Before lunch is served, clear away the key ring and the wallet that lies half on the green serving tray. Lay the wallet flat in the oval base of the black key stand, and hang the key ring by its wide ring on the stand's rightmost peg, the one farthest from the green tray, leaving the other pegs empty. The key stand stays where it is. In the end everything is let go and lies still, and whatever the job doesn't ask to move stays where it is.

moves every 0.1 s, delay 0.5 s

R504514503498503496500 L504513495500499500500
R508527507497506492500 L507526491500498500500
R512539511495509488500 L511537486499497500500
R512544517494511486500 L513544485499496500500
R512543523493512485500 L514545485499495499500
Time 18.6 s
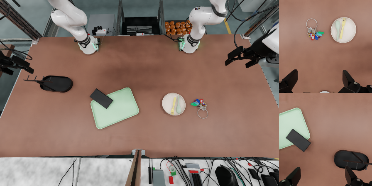C571 R356618315496600500400496493090e360573432 L608618322498600505401498513090e621572434

R513541526493512485500 L513544486499495499500
R514540527493512485494 L513542486499495499495
R515540527493512485494 L513541486499495499495
R515541525492512485477 L514541486499495499478
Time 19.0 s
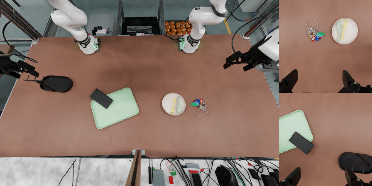C571 R357624314501600499400501495090e359573433 L609622321498600505401498512090e622572433

R515541524492512485482 L514541485498495499482
R514540523492512485465 L514542485498494499467
R514539523492511485479 L514542485498494499482
R513538522492510485477 L514542485499494499479
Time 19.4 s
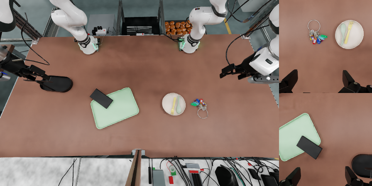C571 R361638316515599493401515505090e359571442 L613636316498600505400498508090e622573431

R513538522492510485491 L514541485499495499493
R513537521492510486495 L514541484499495499494
R514537520492510486500 L514541484499495499500
R515536520492509486500 L514541484498495499500
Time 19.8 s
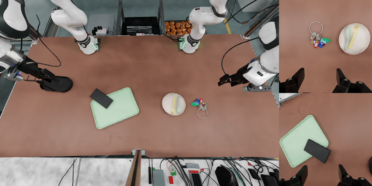C571 R366654321529594484407532517060e358569450 L617650311498600504400498504061e623574427

R515536519492509486500 L513541484498494499500
R514536518492509487500 L513541484498494499500
R513536517492510487500 L513541484499494499500
R513537516492510487500 L513541483499495499500
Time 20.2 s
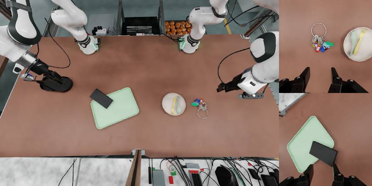C571 R369668325541588475415546525043e358569454 L620663307498600504400498500046e623576422

R512540514493509488500 L513541483499495499500
R511543512493509488500 L513541482499495499500
R509545510494509489500 L513541482499494499500
R509547508494509489500 L513540481498494499500
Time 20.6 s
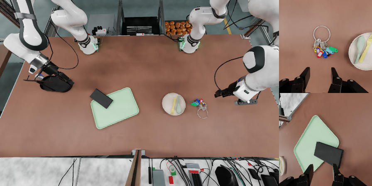C571 R373681329550579465426560529043e357569454 L624676302499600503400499496046e624579417

R511547508495509488500 L514539480498494499500
R512546508494509487500 L514539479498495499500
R511546508494509487500 L513539478499495500500
R507533505496506491500 L509527481499496500500
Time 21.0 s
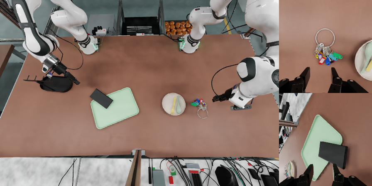C571 R378692334557568453439573531043e356570451 L628689298499600503400500492046e624583410

R505531504496506492500 L508525481499496500500
R504526501495506493500 L507521481498496500500
R505523501494506493500 L507520482498496500500
R502518502496504495500 L506514485498496500500
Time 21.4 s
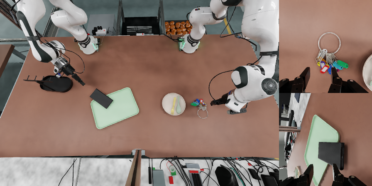C571 R381704337559559445451581533043e358571441 L631701295500600502401500488046e625587404

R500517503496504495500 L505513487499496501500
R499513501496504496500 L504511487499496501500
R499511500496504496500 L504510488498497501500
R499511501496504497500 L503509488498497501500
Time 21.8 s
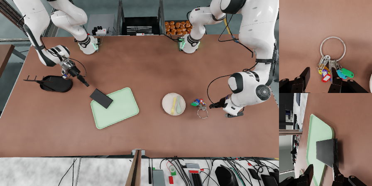C571 R384715340561550438463587533043e360575427 L634711292501600502401501486046e626592398

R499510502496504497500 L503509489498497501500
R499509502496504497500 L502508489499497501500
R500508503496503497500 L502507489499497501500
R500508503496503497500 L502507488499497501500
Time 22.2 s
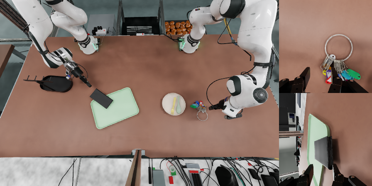C571 R386720341562546436468589533043e361578420 L635715290501600502401501484046e626595396

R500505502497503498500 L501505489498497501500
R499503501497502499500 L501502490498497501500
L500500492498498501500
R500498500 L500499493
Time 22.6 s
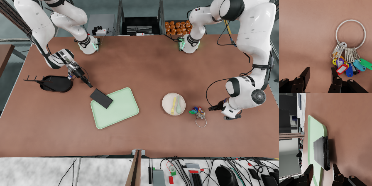C571 R386724341561542433473591532043e362581414 L636719289501600502401502483046e626597394

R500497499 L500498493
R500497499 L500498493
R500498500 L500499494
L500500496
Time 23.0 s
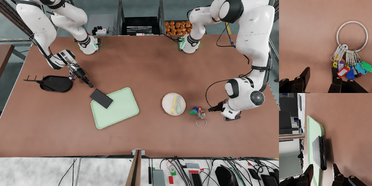C571 R386726342561541432475591532043e362583411 L637720288502600501402502482046e626598392

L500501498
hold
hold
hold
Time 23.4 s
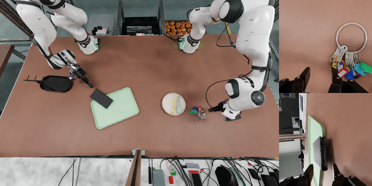C571 R386725341561539431475592531043e362583411 L637720287501600501402501482046e626598392

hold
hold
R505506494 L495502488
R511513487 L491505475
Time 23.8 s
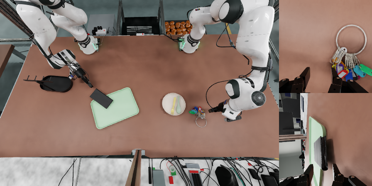C571 R386725342560539430475592530043e362583411 L637720286501600500402501481046e627599392

R515515482 L486508464
R518516478 L481512459
R518514477 L480517459
R518510477 L480521460
R518507478 L486528471
R518505478 L491534482
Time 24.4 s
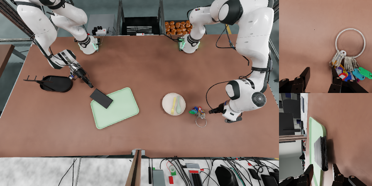C571 R387726341560538429476592530043e362584410 L636720283501600499402500480046e626601390

R517505479503499502500 L495532492
R517505479503499502500 L497526497
R513504484503499501500 L497515498
R509504488503499500500 L497507497
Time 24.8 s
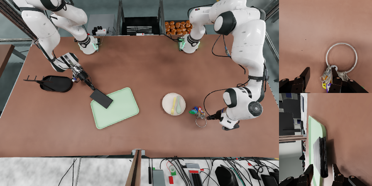C571 R392728336560537429476593529043e364587406 L632725272501600498402500481046e625611383

R505498492504500500472 L498503497
R503491493504500500472 L498503498
R504482493504500500460 L498502498
R505472493503500499472 L498502499
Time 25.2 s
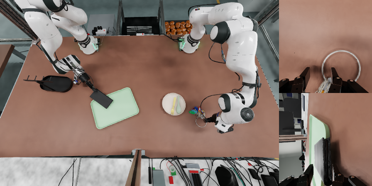C571 R396728331560537429475593528043e366588405 L630735269501600500402501481046e625620379

R505462495503500499481 L498501499
R504457497503500499481 L498500499
R503457501503499500482 L498500499
R503465505503499500483 L498500499
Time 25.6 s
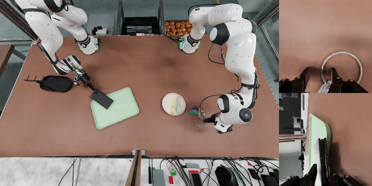C571 R397729330560538430474592528024e367588405 L630736269501600500402501481046e625621378

R503470508503499499485 L498500499
R503473508503498499485 L498500499
R504475508503498498485 L498500499
R504476506503498499490 L498500499
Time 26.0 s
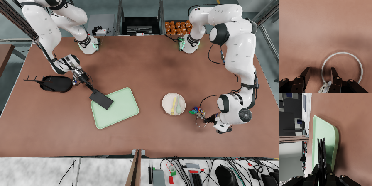C571 R397724327559538429475592528017e367585409 L630737269501600500402501481046e625622378

R504475505502498499490
R504475505502498499490
R505475506502498498490
R505476506502498498490
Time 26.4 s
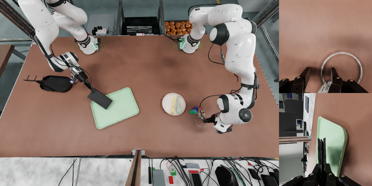C571 R397717327558539429474592529016e366580415 L630737269501600500402501481046e625622378

R505480506502498498490
R504483506503498499490
R504485506503498499490
R504486505503498499490
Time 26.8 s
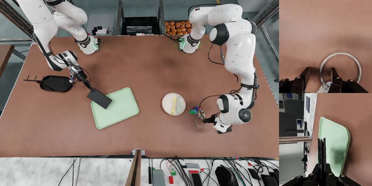C571 R396714327558539429474592529016e365579419 L630737268501600500402500481046e625622378

R505486505502498499490
R505486505502498499490
R504486504
R502488502
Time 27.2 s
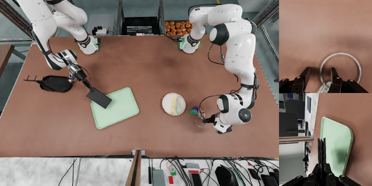C571 R397712327559538429475592529016e364578421 L630737268501600500402500481046e625622378

R499492501
R498497500
R497502500
R499504499
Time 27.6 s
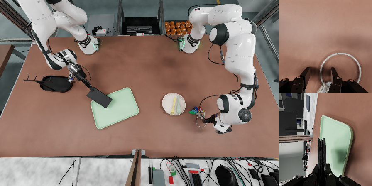C571 R397711328559540430474592530016e364577422 L630737268501600500402500481046e625622378

R500504499
R501504498
R501504498
R501504498
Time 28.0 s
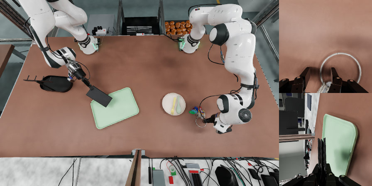C571 R398707329560539430475592530016e364575426 L630737268501600500402500481046e625622378

R500504498
R500504498
R500504498
R500503497
R500502497
R500501497
R500500496
R500500497
R499500498
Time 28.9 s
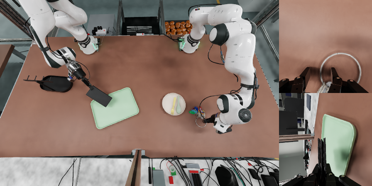C571 R398708329560540431475592531016e364575426 L630737268501600500402500481046e625622378

hold
hold
hold
hold
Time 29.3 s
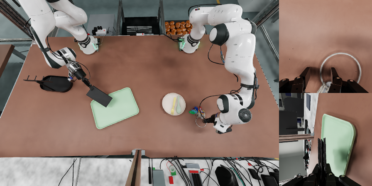C571 R398708329560540431475592531016e364575425 L630737268501600500402500481046e625622378

R491495511500499500490 L500499500
R482491522500498500490 L500498500
R474487532499497499490 L500498500500500500494
R469480540499498498490 L500498500500500500494
R467474544499498497490 L500499501500500500480
R468469545498498497490 L500499501501500500486
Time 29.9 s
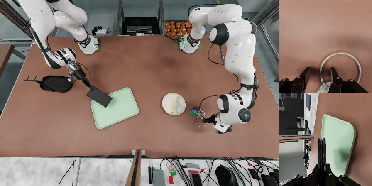C571 R398708328560540431475592530016e364576425 L630737268500600500402501481046e625622378

R469468544498498496490 L500499501501500500472
R469468543498499495490 L500499500500500500485
R468471541499499495490 L500500499500500500474
R467473539499499496490 L501500500500500500487
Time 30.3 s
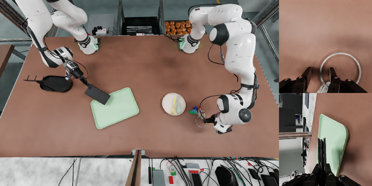C571 R391710334563541434471591530016e361575427 L630737268500600500402500481041e625622378

R466475537499498496490 L500500500500500500488
R466476534498498496490
R465478532498498496490
R464480530499498496490
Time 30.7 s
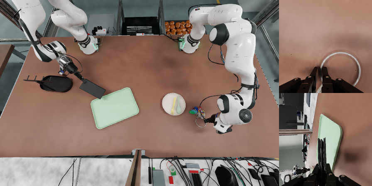C571 R382706344565540436471591528016e356572435 L630736268500600501402501481014e625622378

R464482528499498497490 L501486500
R463483525499498497490 L501471500
R460483520499498497490 L501458500
R458485518499498497490 L501447502
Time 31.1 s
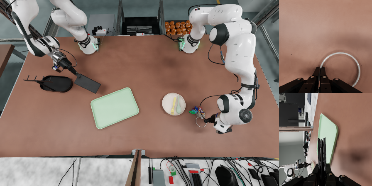C571 R369702355569539439471592526016e351571444 L630736268500600501402501481005e625622378

R456488516500497497490 L501457504
R455494515500497498490 L501471506
R454499514501496498490 L501487506
R453503513502495498490 L501497507
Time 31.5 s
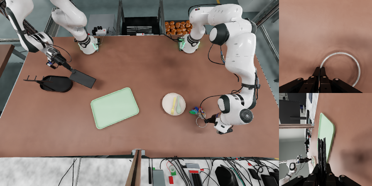C571 R359700363572537442471593524016e348571448 L630735268500600500402501481005e625622378

R452506512502494498490 L501500507
R451508511501494499490 L501500507
R451510510500493499490 L501499506
R451511509500493499490 L501497504
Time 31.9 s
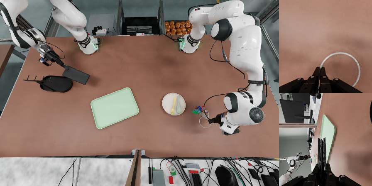C571 R347695369574534442472594520016e345571449 L629722267500600500402500481005e625617380

R450512507500493499490 L501496503
R450513506500493499490 L501495502
R450513503500493499490 L501497501
R451513501499493499490
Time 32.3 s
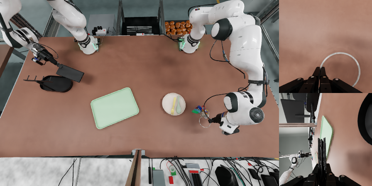C571 R331695373577533446473594520016e340574439 L629723267500600501402500481005e625616381

R452514498499492499490
R452514496499492499490 L501502498
R453516493499492498490 L501502498
R453517490498492498490 L501501497
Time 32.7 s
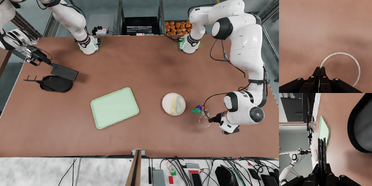C571 R317697376580533450473595519016e332580426 L630722268500600501402500481005e625615381

R457517488498493498490 L500501498
R462516487498494498490 L500501498
R468514487498495499490
R478508489498496499490
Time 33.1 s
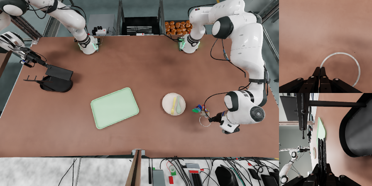C571 R303700376582532454473595517016e323590417 L630721269500600501402500481005e625615381

R482505488498498499490
R484502488497499499490
R485500488497499499490
R485500488497500498490
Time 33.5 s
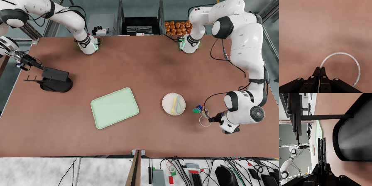C571 R291705374585532459473595516016e314600412 L630721269500600501402500481005e625615381

R486500489
R487500489
R487500489498501498490
R487500488
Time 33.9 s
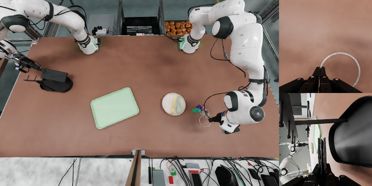C571 R286708372587532462472595515016e310606410 L630721269500600501402501481005e625615381

R489498488
R492497488
R494496489499502498490
R495496489499502498490
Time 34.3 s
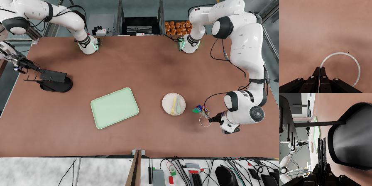C571 R283709372587531463472595514016e307609409 L630721269500600501402501481005e625615381

R496495489499502498490
R496495490499503498490
R496496491499503498490
R497497495
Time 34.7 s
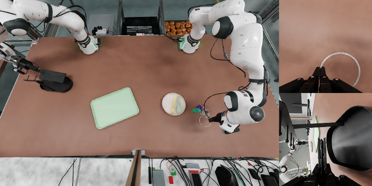C571 R282710371588531464472595513016e306611409 L630722269500600501402501481005e625615381

R498498498
hold
hold
hold
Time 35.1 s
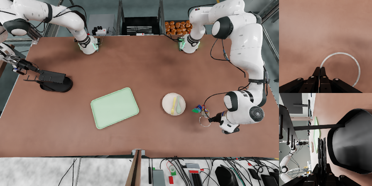C571 R281710370588531464472595513016e305612409 L630722269500600501402501481005e625615381

hold
hold
hold
hold
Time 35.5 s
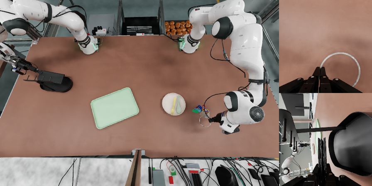C571 R280709369588529461474596513016e305612410 L630722268500600500402501481005e625615381

R504506489501500502490
R507510479501500503490
R509515477502499504490 L488495507498499498496
R510518480503499506490 L475490514497499496496
R509519486503499507490 L464486521496500494496
R507518491503500507490 L458481530495500494496
R506517495503501507490 L458477536495500493496
R506516498503502506490 L461475540495500494496
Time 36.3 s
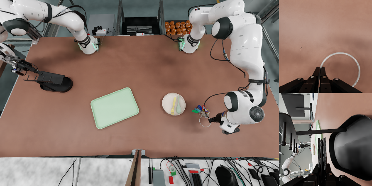C571 R281709366587529461474596513016e305612410 L630722268501600500402501481005e624615381

R505513500502502505514 L464476541494500494496
R505509501501502504513 L465477541493501494496
R504506502501502503513 L466479541493501494496
R503509502502501507511 L465480541492501495496
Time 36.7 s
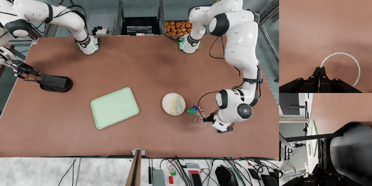C571 R283714361587534464469594514016e307612407 L619720269506600496402505480005e619611384

R503513503504501511500 L464480541492501495496
R503515503506501515500 L464480540492501495496
R505514504507501517500 L464479540491501495496
R507511505507501519500 L464479539490501496496
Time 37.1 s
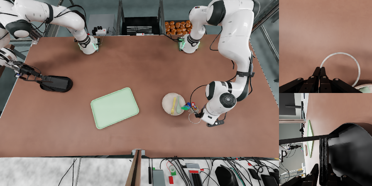C571 R284717360586537464466593516025e308612406 L607715275514598489403511480005e611601391

R508508506507500519500 L465479539490502496496
R509507508507500519506 L465480539490502497496
R509507510508500519506 L465480539490502497496
R508508513508500518505 L465481539489502497496
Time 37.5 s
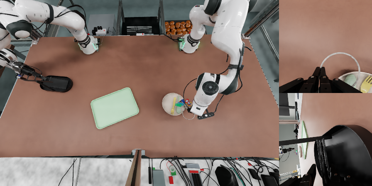C571 R283721360583543465461590519032e310612405 L596711281520596482404516479005e606595398

R506505515508499517500 L465481538489503498496
R503501517508499516500 L464481538489503498496
R501498518507499516500 L465482538489503499496
R496488519505499512500 L465482537489504499496
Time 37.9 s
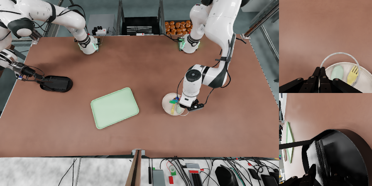C571 R282727357573560468445580525035e318607402 L582705289527592470405520478005e601589407

R492480521503499508500 L466482538489504499496
R488473522502499504500 L467482537489504499496
R487470523501499503500 L467482538488504500496
R489468523 L469481538488503499496
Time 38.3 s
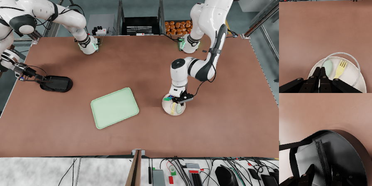C571 R282731357564572472435570530038e324603401 L571701294530586459405522477005e598585413

R491467522 L470481538488503499496
R495465522 L470481537489504499496
R498464523 L469481536488504500496
R501464523 L470482536488504500496
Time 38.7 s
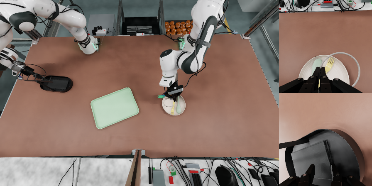C571 R278728360557578475429563533038e328599402 L556696302530578445405521478005e595583420

R504464524 L470482536488505500496
R506464524 L469482537488505501496
R508465525 L470482536488505501496
R510465525 L470482536488506501496
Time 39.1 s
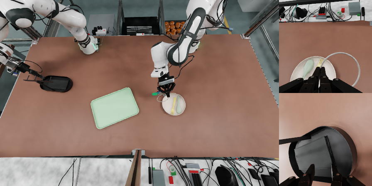C571 R275722364557578475429562533038e328596405 L545691308529570434404519478005e593581425

R510465525 L470482535488506501496
R511466525 L471482535488506502496
R511467524 L471482534488506502496
R512467524 L471483533488507503496
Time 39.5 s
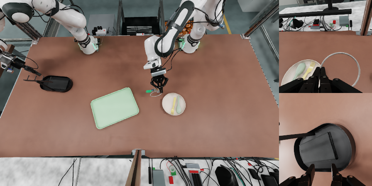C571 R272713368557579475429562533038e329591410 L531686315524558422403514480005e591581429

R512468524 L471484532488507503496
R512468524 L471486531489508503496
R512468523 L470487531489508503496
R512468523 L469488530489508503496
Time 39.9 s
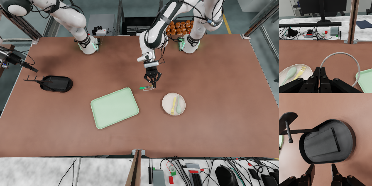C571 R272704373557578475429562533038e330586416 L519681322518546413402509484005e588581433

R512468522 L469489529489508503496
R512469522 L467491528489508503496
R512471521 L469493526490507503496
R512478518 L477496519493505502496
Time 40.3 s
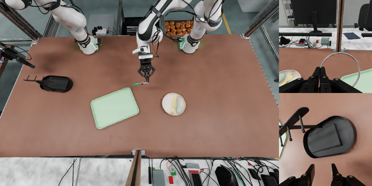C571 R271696377557579475429562533038e332582422 L507675329509535407400503491005e586581436

R512481516 L480497516494505502496
R511485515 L483497512495504501496
R511487515 L484497511495504501496
R511488514 L486498511496504501496
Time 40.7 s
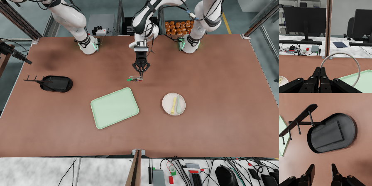C571 R271687381557579475429562534038e334579428 L496669337500523403400497500005e584581439

R511489513 L488500511496503500496
R510490511 L491501510497502500496
R510491511 L493502509497502500496
R510492511 L493502508497502500496
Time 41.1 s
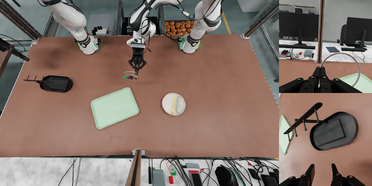C571 R271682384557579475429562533038e336577432 L489667341494517402400493505005e582582440

R510492511 L494502508497502499496
R510492511 L494502507
R510493510 L497503506
R510495509 L499503505
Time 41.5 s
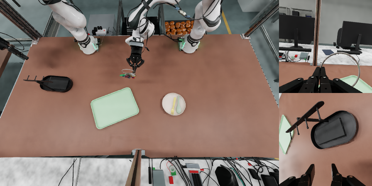C571 R272679386557578475429562534038e336576435 L484665344490513401401491509005e581583441

R509496508 L501504504
R510497508 L502504504
R509497506 L502505504
R506497503 L502505504
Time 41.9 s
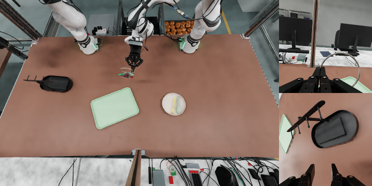C571 R272678386557578475429562534038e337575436 L482664345488510401401491511005e580583441

R502498501 L502505504
L503504503
R497502499 L503502501
R497502499 L504501500
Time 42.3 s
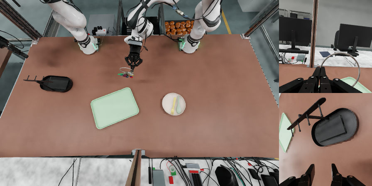C571 R273677388557579476429562533038e337575437 L481664345488510401401490511005e580583441

R497503499 L504500500
R498502499 L503499500
R498502500 L503499500
R498502500 L502498500
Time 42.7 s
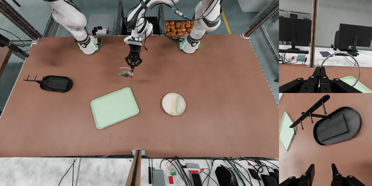C571 R275676389557578475428562532038e338573441 L481665346488509401401491511005e579584441

R498502500 L502498500
R498502500 L502498500
R498502500 L501498501
R498502500 L501498501
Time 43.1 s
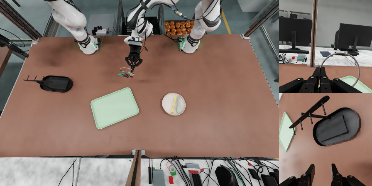C571 R275676389556579475428562532038e339573441 L481666346488510401401492511005e579584441

R498502500 L501498501
R498502500 L501498501
R498501500 L501498501
R498501500
R498500500
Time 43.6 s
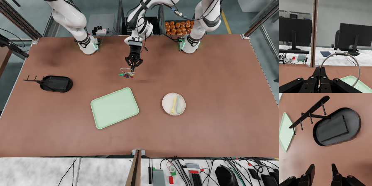C571 R275676389556579475428562532038e339573441 L482666346488510401401492511005e579584441

R498499499
R498498499
R499498499
hold
hold
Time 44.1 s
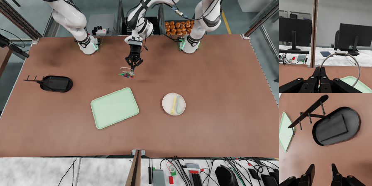C571 R275677389557579476428562532038e338574441 L482665346488510401401492511005e579583441

hold
hold
Re500500500
R502499497501501499500e500500500
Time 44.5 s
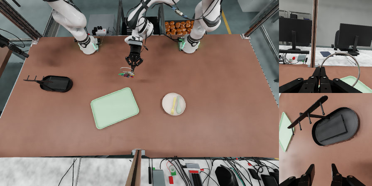C571 R274677389556579476428561532038e338574440 L482665346488510401401492511005e580583441

R504499494502501499500e501500499
R506499489504501499500e501500498
R508498485506502499500e502500496
R510497481508502499500e503500495
R512497478509503500500e504500494
R514497475511503500500e505501493
R517498472513503501500e505501491
R519498469514503501500e506501490
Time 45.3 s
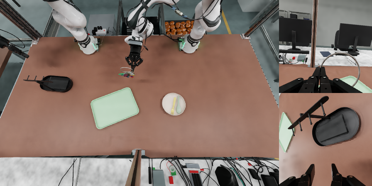C571 R275677387556579477428561533038e338574440 L482665346488510401401492511005e580583441

R522498466515504502500e506501490
R524498464515505503500e507501489
R527498462516505504500e508501489
R530497460516506505500e509501488
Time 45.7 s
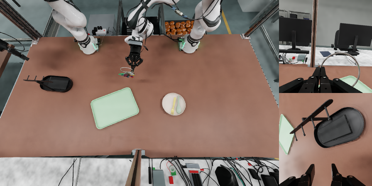C571 R279675380557580481430559541038e339574438 L482665346488510401401492511005e580583441

R534497459517506505500e510501488
R537496458517507506500e510502488
R540496457517507507500e511502488
R544496457516508509500e512502488
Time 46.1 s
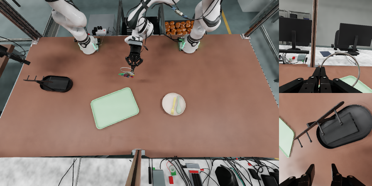C571 R287674369557582490433553551038e341574435 L482665346488510401401492511005e580583441

R547495457516508510500e514502488
R552494458515509510500e515502489
R556493459515509511500e515502489
R559493461514510512500e516502490
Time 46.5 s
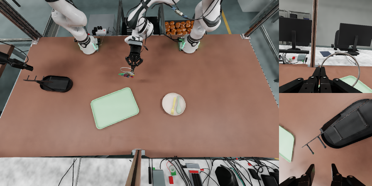C571 R299673356554584501435541563038e344574432 L482665346488510401401492511005e580583441

R562492463513510513500e516502491
R565492465512511513500e517502491
R569491467510511513500e518502492
R571491470509512514500e518502493
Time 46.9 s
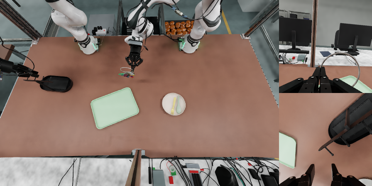C571 R313671344549586509437528573038e348575429 L482665346488510401401492511005e580583441

R573490473508512514500e519502494
R576489477507512514500e519502495
R578489481506513514500e519502495
R579488485505513514500e519502496
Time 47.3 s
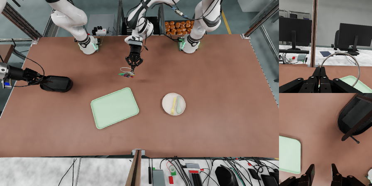C571 R337668332541589519444508583038e353575426 L482665346488510401401492511005e580583441

R579488489504513513500e519502497
R579488492503513513500e518502498
R578487496501513512500e518502499
R578487499500513512500e518502500
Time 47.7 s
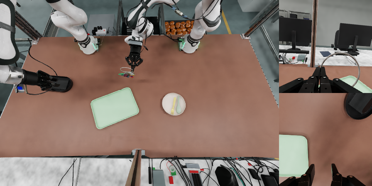C571 R361665324533592523454494589038e359576424 L482665346488510401401492511005e580583441

R577487503500513511500e518502501
R576486507499513510500e517502501
R574486509499513509500e517502501
R571486512498512509500e516502502
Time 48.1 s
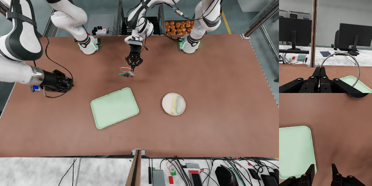C571 R384662323526593525466485593038e364576424 L482665346488510401401492511005e580583441

R567487514498512508500e516502502
R564487515497511507500e515502503
R561487517497511506500e514501503
R557487517497511505500e513501503
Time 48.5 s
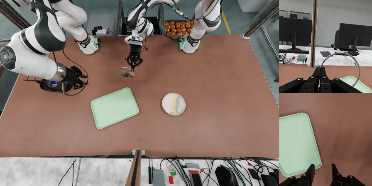C571 R413658325519595524481479596038e370576424 L482665346488510401401492511005e580583441

R553488518497510505500e512501503
R548489517497509504500e511501503
R544489517497509504500e510501503
R539490515497508503500e509501503
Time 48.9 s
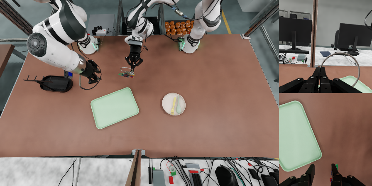C571 R432655331515596523492478597038e374577425 L482665346488510401401492511005e580583441

R534491513497507503500e508501503
R529492511497506502500e507501502
R524494508497505502500e506501502
R519495505497504502500e505501501
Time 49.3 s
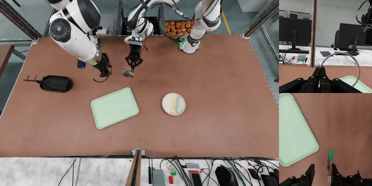C571 R448651338513597521503479598038e377577427 L482665346488510401401492511005e580583441

R513496502497503502500e504501501
R509497498497502501500e503501500
R506498497497502501500
R504498496497501501500
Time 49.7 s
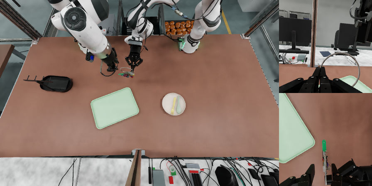C571 R460649345512597519511479597038e379577428 L482665346488510401401492511005e579583441

R504498496
R504498496
R504498496
R504499497
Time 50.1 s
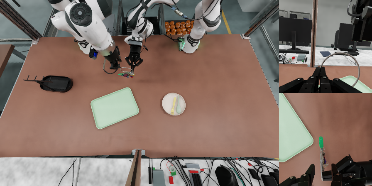C571 R463648347512598519513480597038e380577428 L482665346488510401401492511005e579583441

R503499499
hold
hold
hold
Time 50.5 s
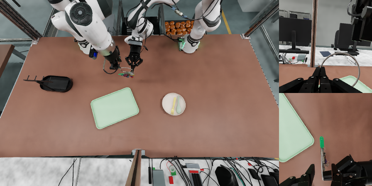C571 R463648346512598518513481597038e380577428 L482665346488510401401492511005e579583441

hold
R500510500
R501518500
R501524501501500499500
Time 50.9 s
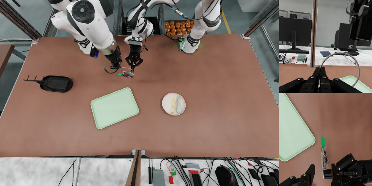C571 R464647346511598516514483597038e381577428 L482665346488510401401492511005e579583441

R500521503
R499519505
R498515507
R498513508
R498512509
R498511509
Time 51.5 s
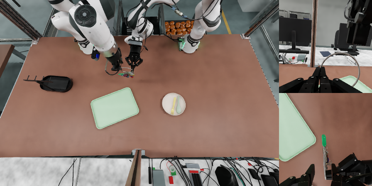C571 R465650345511598516514483597038e381578427 L482665346488510401401492511005e579583441

R498511509
R499511509
R498510509
R498508508
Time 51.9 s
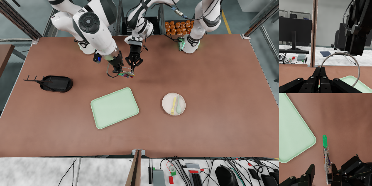C571 R466655345511598516515482597038e382578426 L482665346488510401401492511005e579583441

R498505508
R498503507
R498502507
R498502507500499498462
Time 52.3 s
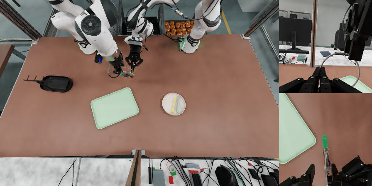C571 R466658345511598516515482597038e382578427 L482665346488510401401492511005e579583441

R498502507500499498462
R497500507500499499463
R497498507501499499477
R496496504500499499493
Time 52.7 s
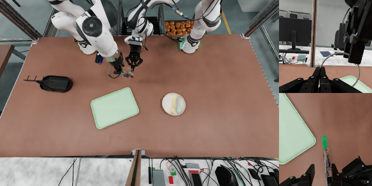C571 R466659345511598516515482597038e382578427 L482665346488510401401492511005e579583441

R496496503
R497497502
R497498502
R498498501 L502501499
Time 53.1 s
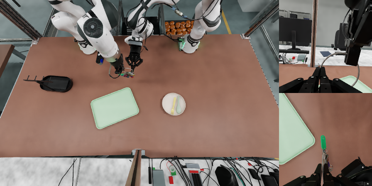C571 R466661346511598516514482597006e382578427 L482665346488510401401492511005e579583441

L503502499
L503502499
L503502499
L503502499
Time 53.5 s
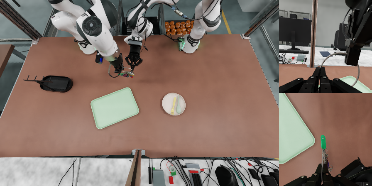C571 R466660347512598516514483598005e381577428 L481665346488510401401492511005e579583441

L503502499
L503502499
L503502499
L503502499
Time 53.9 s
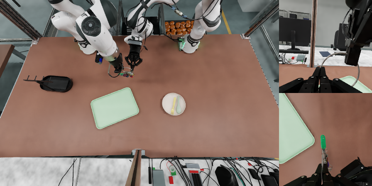C571 R466660347512598516513482598005e381577428 L481665346488510401401492511005e579583441

L503502499
L503502499
L503502499
L503502499
L503502499
L503502499
L503502499
L503502499
L503502499500500500520
L503502499500500500520
L503502499500500500520
R501500498 L501500500500500501509
R503500498 L499500502
R503500497 L499500502
R503500497 L499500502
R503500497 L499500502
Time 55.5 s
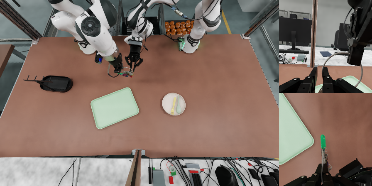C571 R465660348512598517513481597005e381577428 L482665346488510401401492511020e579583441

R503500497 L499500502
R503500497 L499500502
R503501497 L499500502
R503501498 L499500502
R503501498 L499500502
R503501498 L501498515
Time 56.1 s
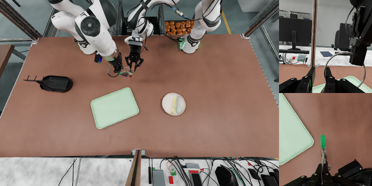C571 R465659348512598517513481597005e381577428 L482665346488510401401492511025e579583441

R503501498 L503497528
R487500499 L507494535500501500506
R471498500 L511491539500501500506
R458497500 L514487537500500500505
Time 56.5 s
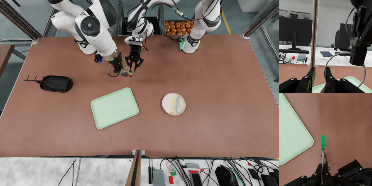C571 R465659348512598517513481597005e381577428 L482665346488510401401491511025e579583441

R447499506499499501496 L518479530500500501510
R443501512 L520474525500500501510
R443503516499498501496 L522473522500500502510
R444505518 L523473521500500502512
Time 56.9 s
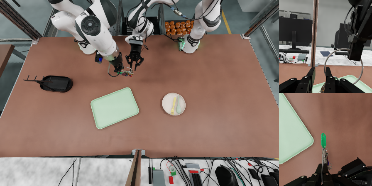C571 R465659348512598517513482597005e381577429 L483666349488509401401492511025e580583442

R444506518 L523473522500500502510
R446508516 L522474523500500502510
R446509515499498500496 L515477519
R446510514 L508480514
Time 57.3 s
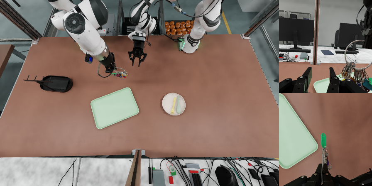C571 R454656345513598515515483597005e376575432 L487667357488510401401493512039e584580444

R447510514 L502483509
R447511513498498500496 L498485507
R446511513497498501496 L496488506
R448511513497498501496 L496491504
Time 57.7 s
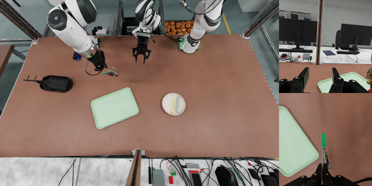C571 R438655347512598514515484598005e369571441 L496663362488510401401493512051e592576447

R447511514498497501496 L497495502
R447511514498497500496 L498498499
R448512513498497500496 L498500498
R448513512498498500496 L498500498
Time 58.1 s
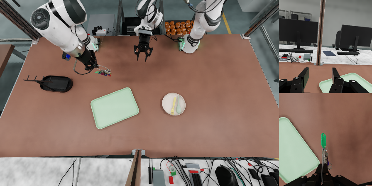C571 R423655349512598514515485598005e364570447 L498660364487510401401491512051e596574448

R448513512498498501496 L498500498
R450513513498498501496 L498500498
R450513513498498501496 L498500498
R450513513498497500496 L499501498
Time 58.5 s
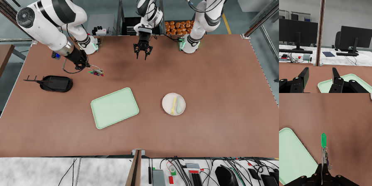C571 R409656350512599512514486598005e360569454 L497658365487510401401490512051e597574448

R452513513498497500496 L499501498
R451514513498497500496 L499502498
R451514513498498500496 L499502498
R453514512498498501496 L499502499
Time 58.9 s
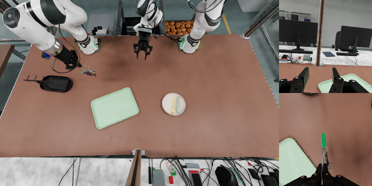C571 R394657351511599511515487598005e357569459 L497658365487510401401491512051e597574448

R453514512498497501496 L499502499
R453515512498497500496 L499502499
R454515512498497500496 L499502499
R453515513498497500496 L499502499
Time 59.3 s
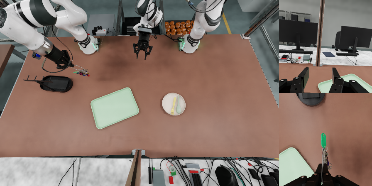C571 R379659353511599510514489598005e354570464 L497658365487510401401491512051e597574448

R453515513498497500496 L499502499
R455515512498497500496 L499502500
R456516512498497500496 L498502500
R455516512498497501496 L498502500
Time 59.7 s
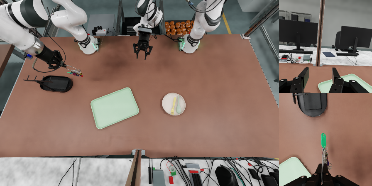C571 R365661354511599509514490598005e352570467 L497658365487510401401491512051e597574448

R457516512498497501496 L498502500
R457516512498497500496
R457517511498497500496
R457517510498497500496
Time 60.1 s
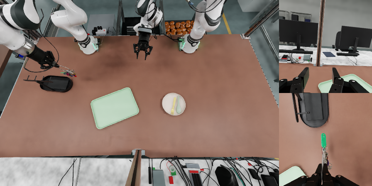C571 R350663355511599507514491599005e351571469 L497658365488510401401491511051e597574448

R456519510
R456520509
R457521508499498501496
R456523506
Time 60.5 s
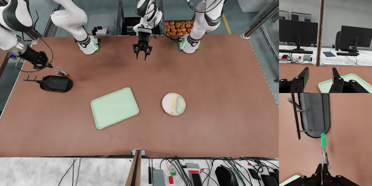C571 R336666357511599506514493599005e350571469 L497658364488510401401491511051e596574448

R454525506500497502496
R455525505501497502496
R453525505501497502496
R452524504502497502496
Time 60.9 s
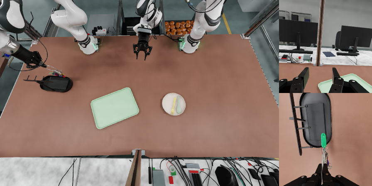C571 R324668359511599503514495599005e349571470 L497659364488510401401491511051e596574448

R452523503502497502496
R451523502502497502496
R451524501502498501496
R453524500501498501496
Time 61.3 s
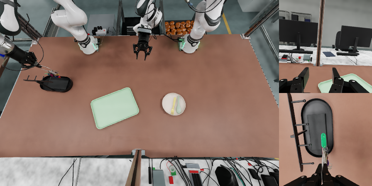C571 R312672361511599500514498599005e348571469 L497659364488510401401491511051e596574448

R454525500
R454526500
R457525500
R467521499
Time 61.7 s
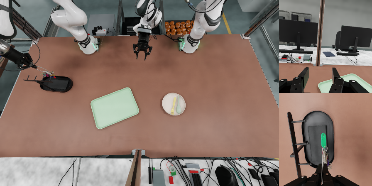C571 R298676363510599500513499599005e347571464 L497659364488510401401491511051e596574448

R472519498
R476518497501498500496
R478516498
R479516500
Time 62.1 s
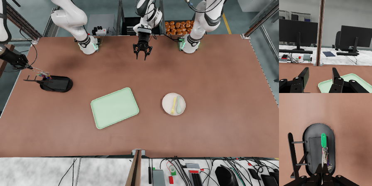C571 R283682364510600499513500599005e346570455 L496659365488510401401491512051e596574448

R482514500
R485513500
R487512499
R487512499
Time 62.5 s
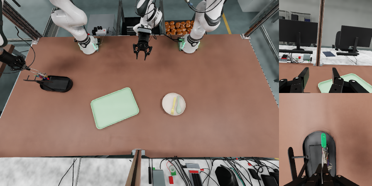C571 R275685364509600499513500599005e345571447 L496659365488510401401491512051e596574448

R487512500
R488512500
R490511500
R493510500
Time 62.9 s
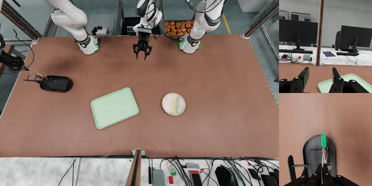C571 R271687365509600499512500599005e345572442 L496659365488510401401491512051e596574448

R495510499
R497509499
R497509500
R497508500
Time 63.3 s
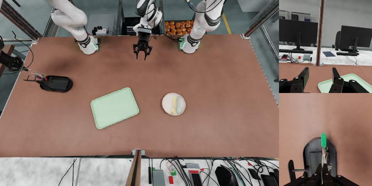C571 R268688365509600499512500599005e345572439 L496659365488510401401491512051e596574448

R497508500
R497506500
R498503500
hold
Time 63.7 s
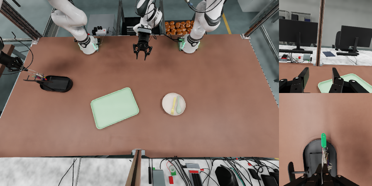C571 R267688365509600499512500599005e345573438 L496659365488510401401491512051e596574448

hold
R501498500
R502498500
R502498500
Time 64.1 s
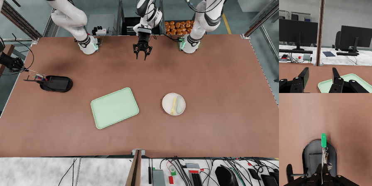C571 R267690365510600500511499599005e345573436 L496659365488510401401491512051e596574448

R502498500
R502498500
R502499501
R502499501
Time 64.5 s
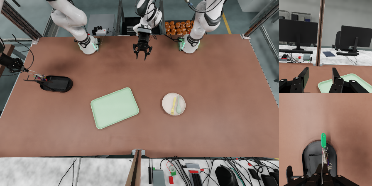C571 R266691364509600500511499599005e345574435 L496659365488510401401491512051e596574448

R502499491
R501498481
R500499472
R498501467
R497507468
R496512471503499501496
R495518481503499501496
R495521489503500501496
R495522496
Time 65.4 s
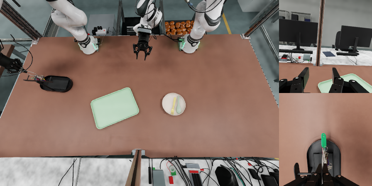C571 R266689360510599497512502599005e345574433 L496659365488510401401491512051e596574448

R495522498
R496516498
R496512498
R497508498501500501514
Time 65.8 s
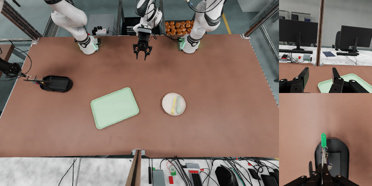C571 R267690352510599497511502599005e345576426 L496659365488510401401491512051e596574448

R498506498501500500511
R498506498501500500511
R498506498
R498506498
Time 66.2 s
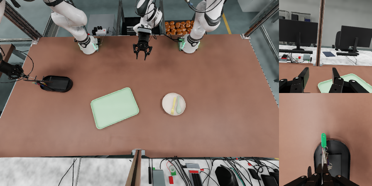C571 R266695352510599498512501599005e345578423 L496658365488510401401491512051e596574448

R498505499
R498504499
R499502499
hold
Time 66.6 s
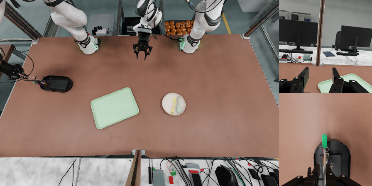C571 R266695352510599498512501599016e345578422 L497659365488510401401491512051e596574448

hold
R500498500
R500487501
R499476501
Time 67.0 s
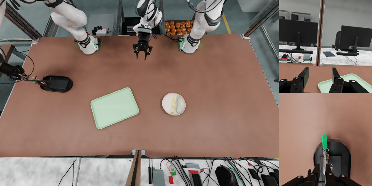C571 R266696351510600499512500599016e345579421 L497658365488510401401491512051e596574448

R500467506500500500507
R501460513500500500507
R503458523500500500521
R506459530500501499514
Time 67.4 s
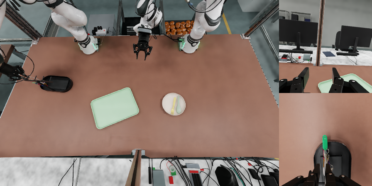C571 R265697351509600499511499599016e345579420 L497658365488510401401491512051e596574448

R510461535500502499527
R512465537501502499516
R514476530501502499513
R516487521
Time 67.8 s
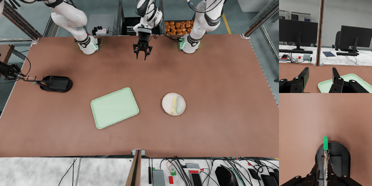C571 R263691350509600499510500599022e345578422 L497658365487510401401491512051e596574448

R515495514
R514500511
R512502510
R511501510
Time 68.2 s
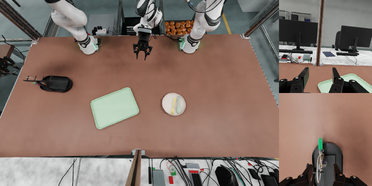C571 R261680357508600499510500600049e344575431 L497658365487510401401491512051e596574448

R510499508
R508497506
R505496504
R502497503
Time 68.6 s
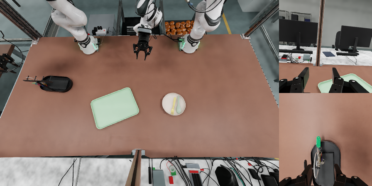C571 R262678359509600498510501599050e345573435 L497658365487510401401491512051e596574448

hold
hold
R498501498
R498502498
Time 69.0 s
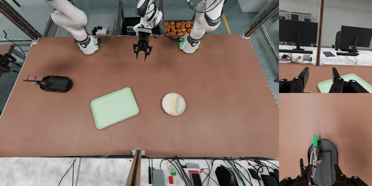C571 R265678361509600500511499599050e345573437 L497658365487510401401491512051e596574448

R497502498
R497502498
R497502498
R497502498
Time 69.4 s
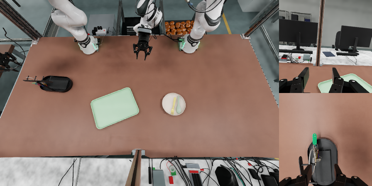C571 R265677362510600499511500599050e345572440 L497658365487510401401491512051e596574448

R497502498
R497502498
R497502498
R497501498
R497500498
R497499498
R498498498
R499498499
R499499499
hold
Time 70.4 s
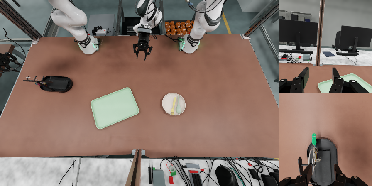C571 R266678362510600499511500599050e345572439 L497658365487510401401491512051e596574448

hold
hold
hold
hold
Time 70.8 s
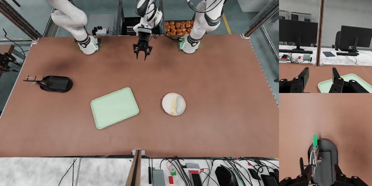C571 R265678361509600499511500599050e345573439 L497658365487510401401491512051e596574448

done
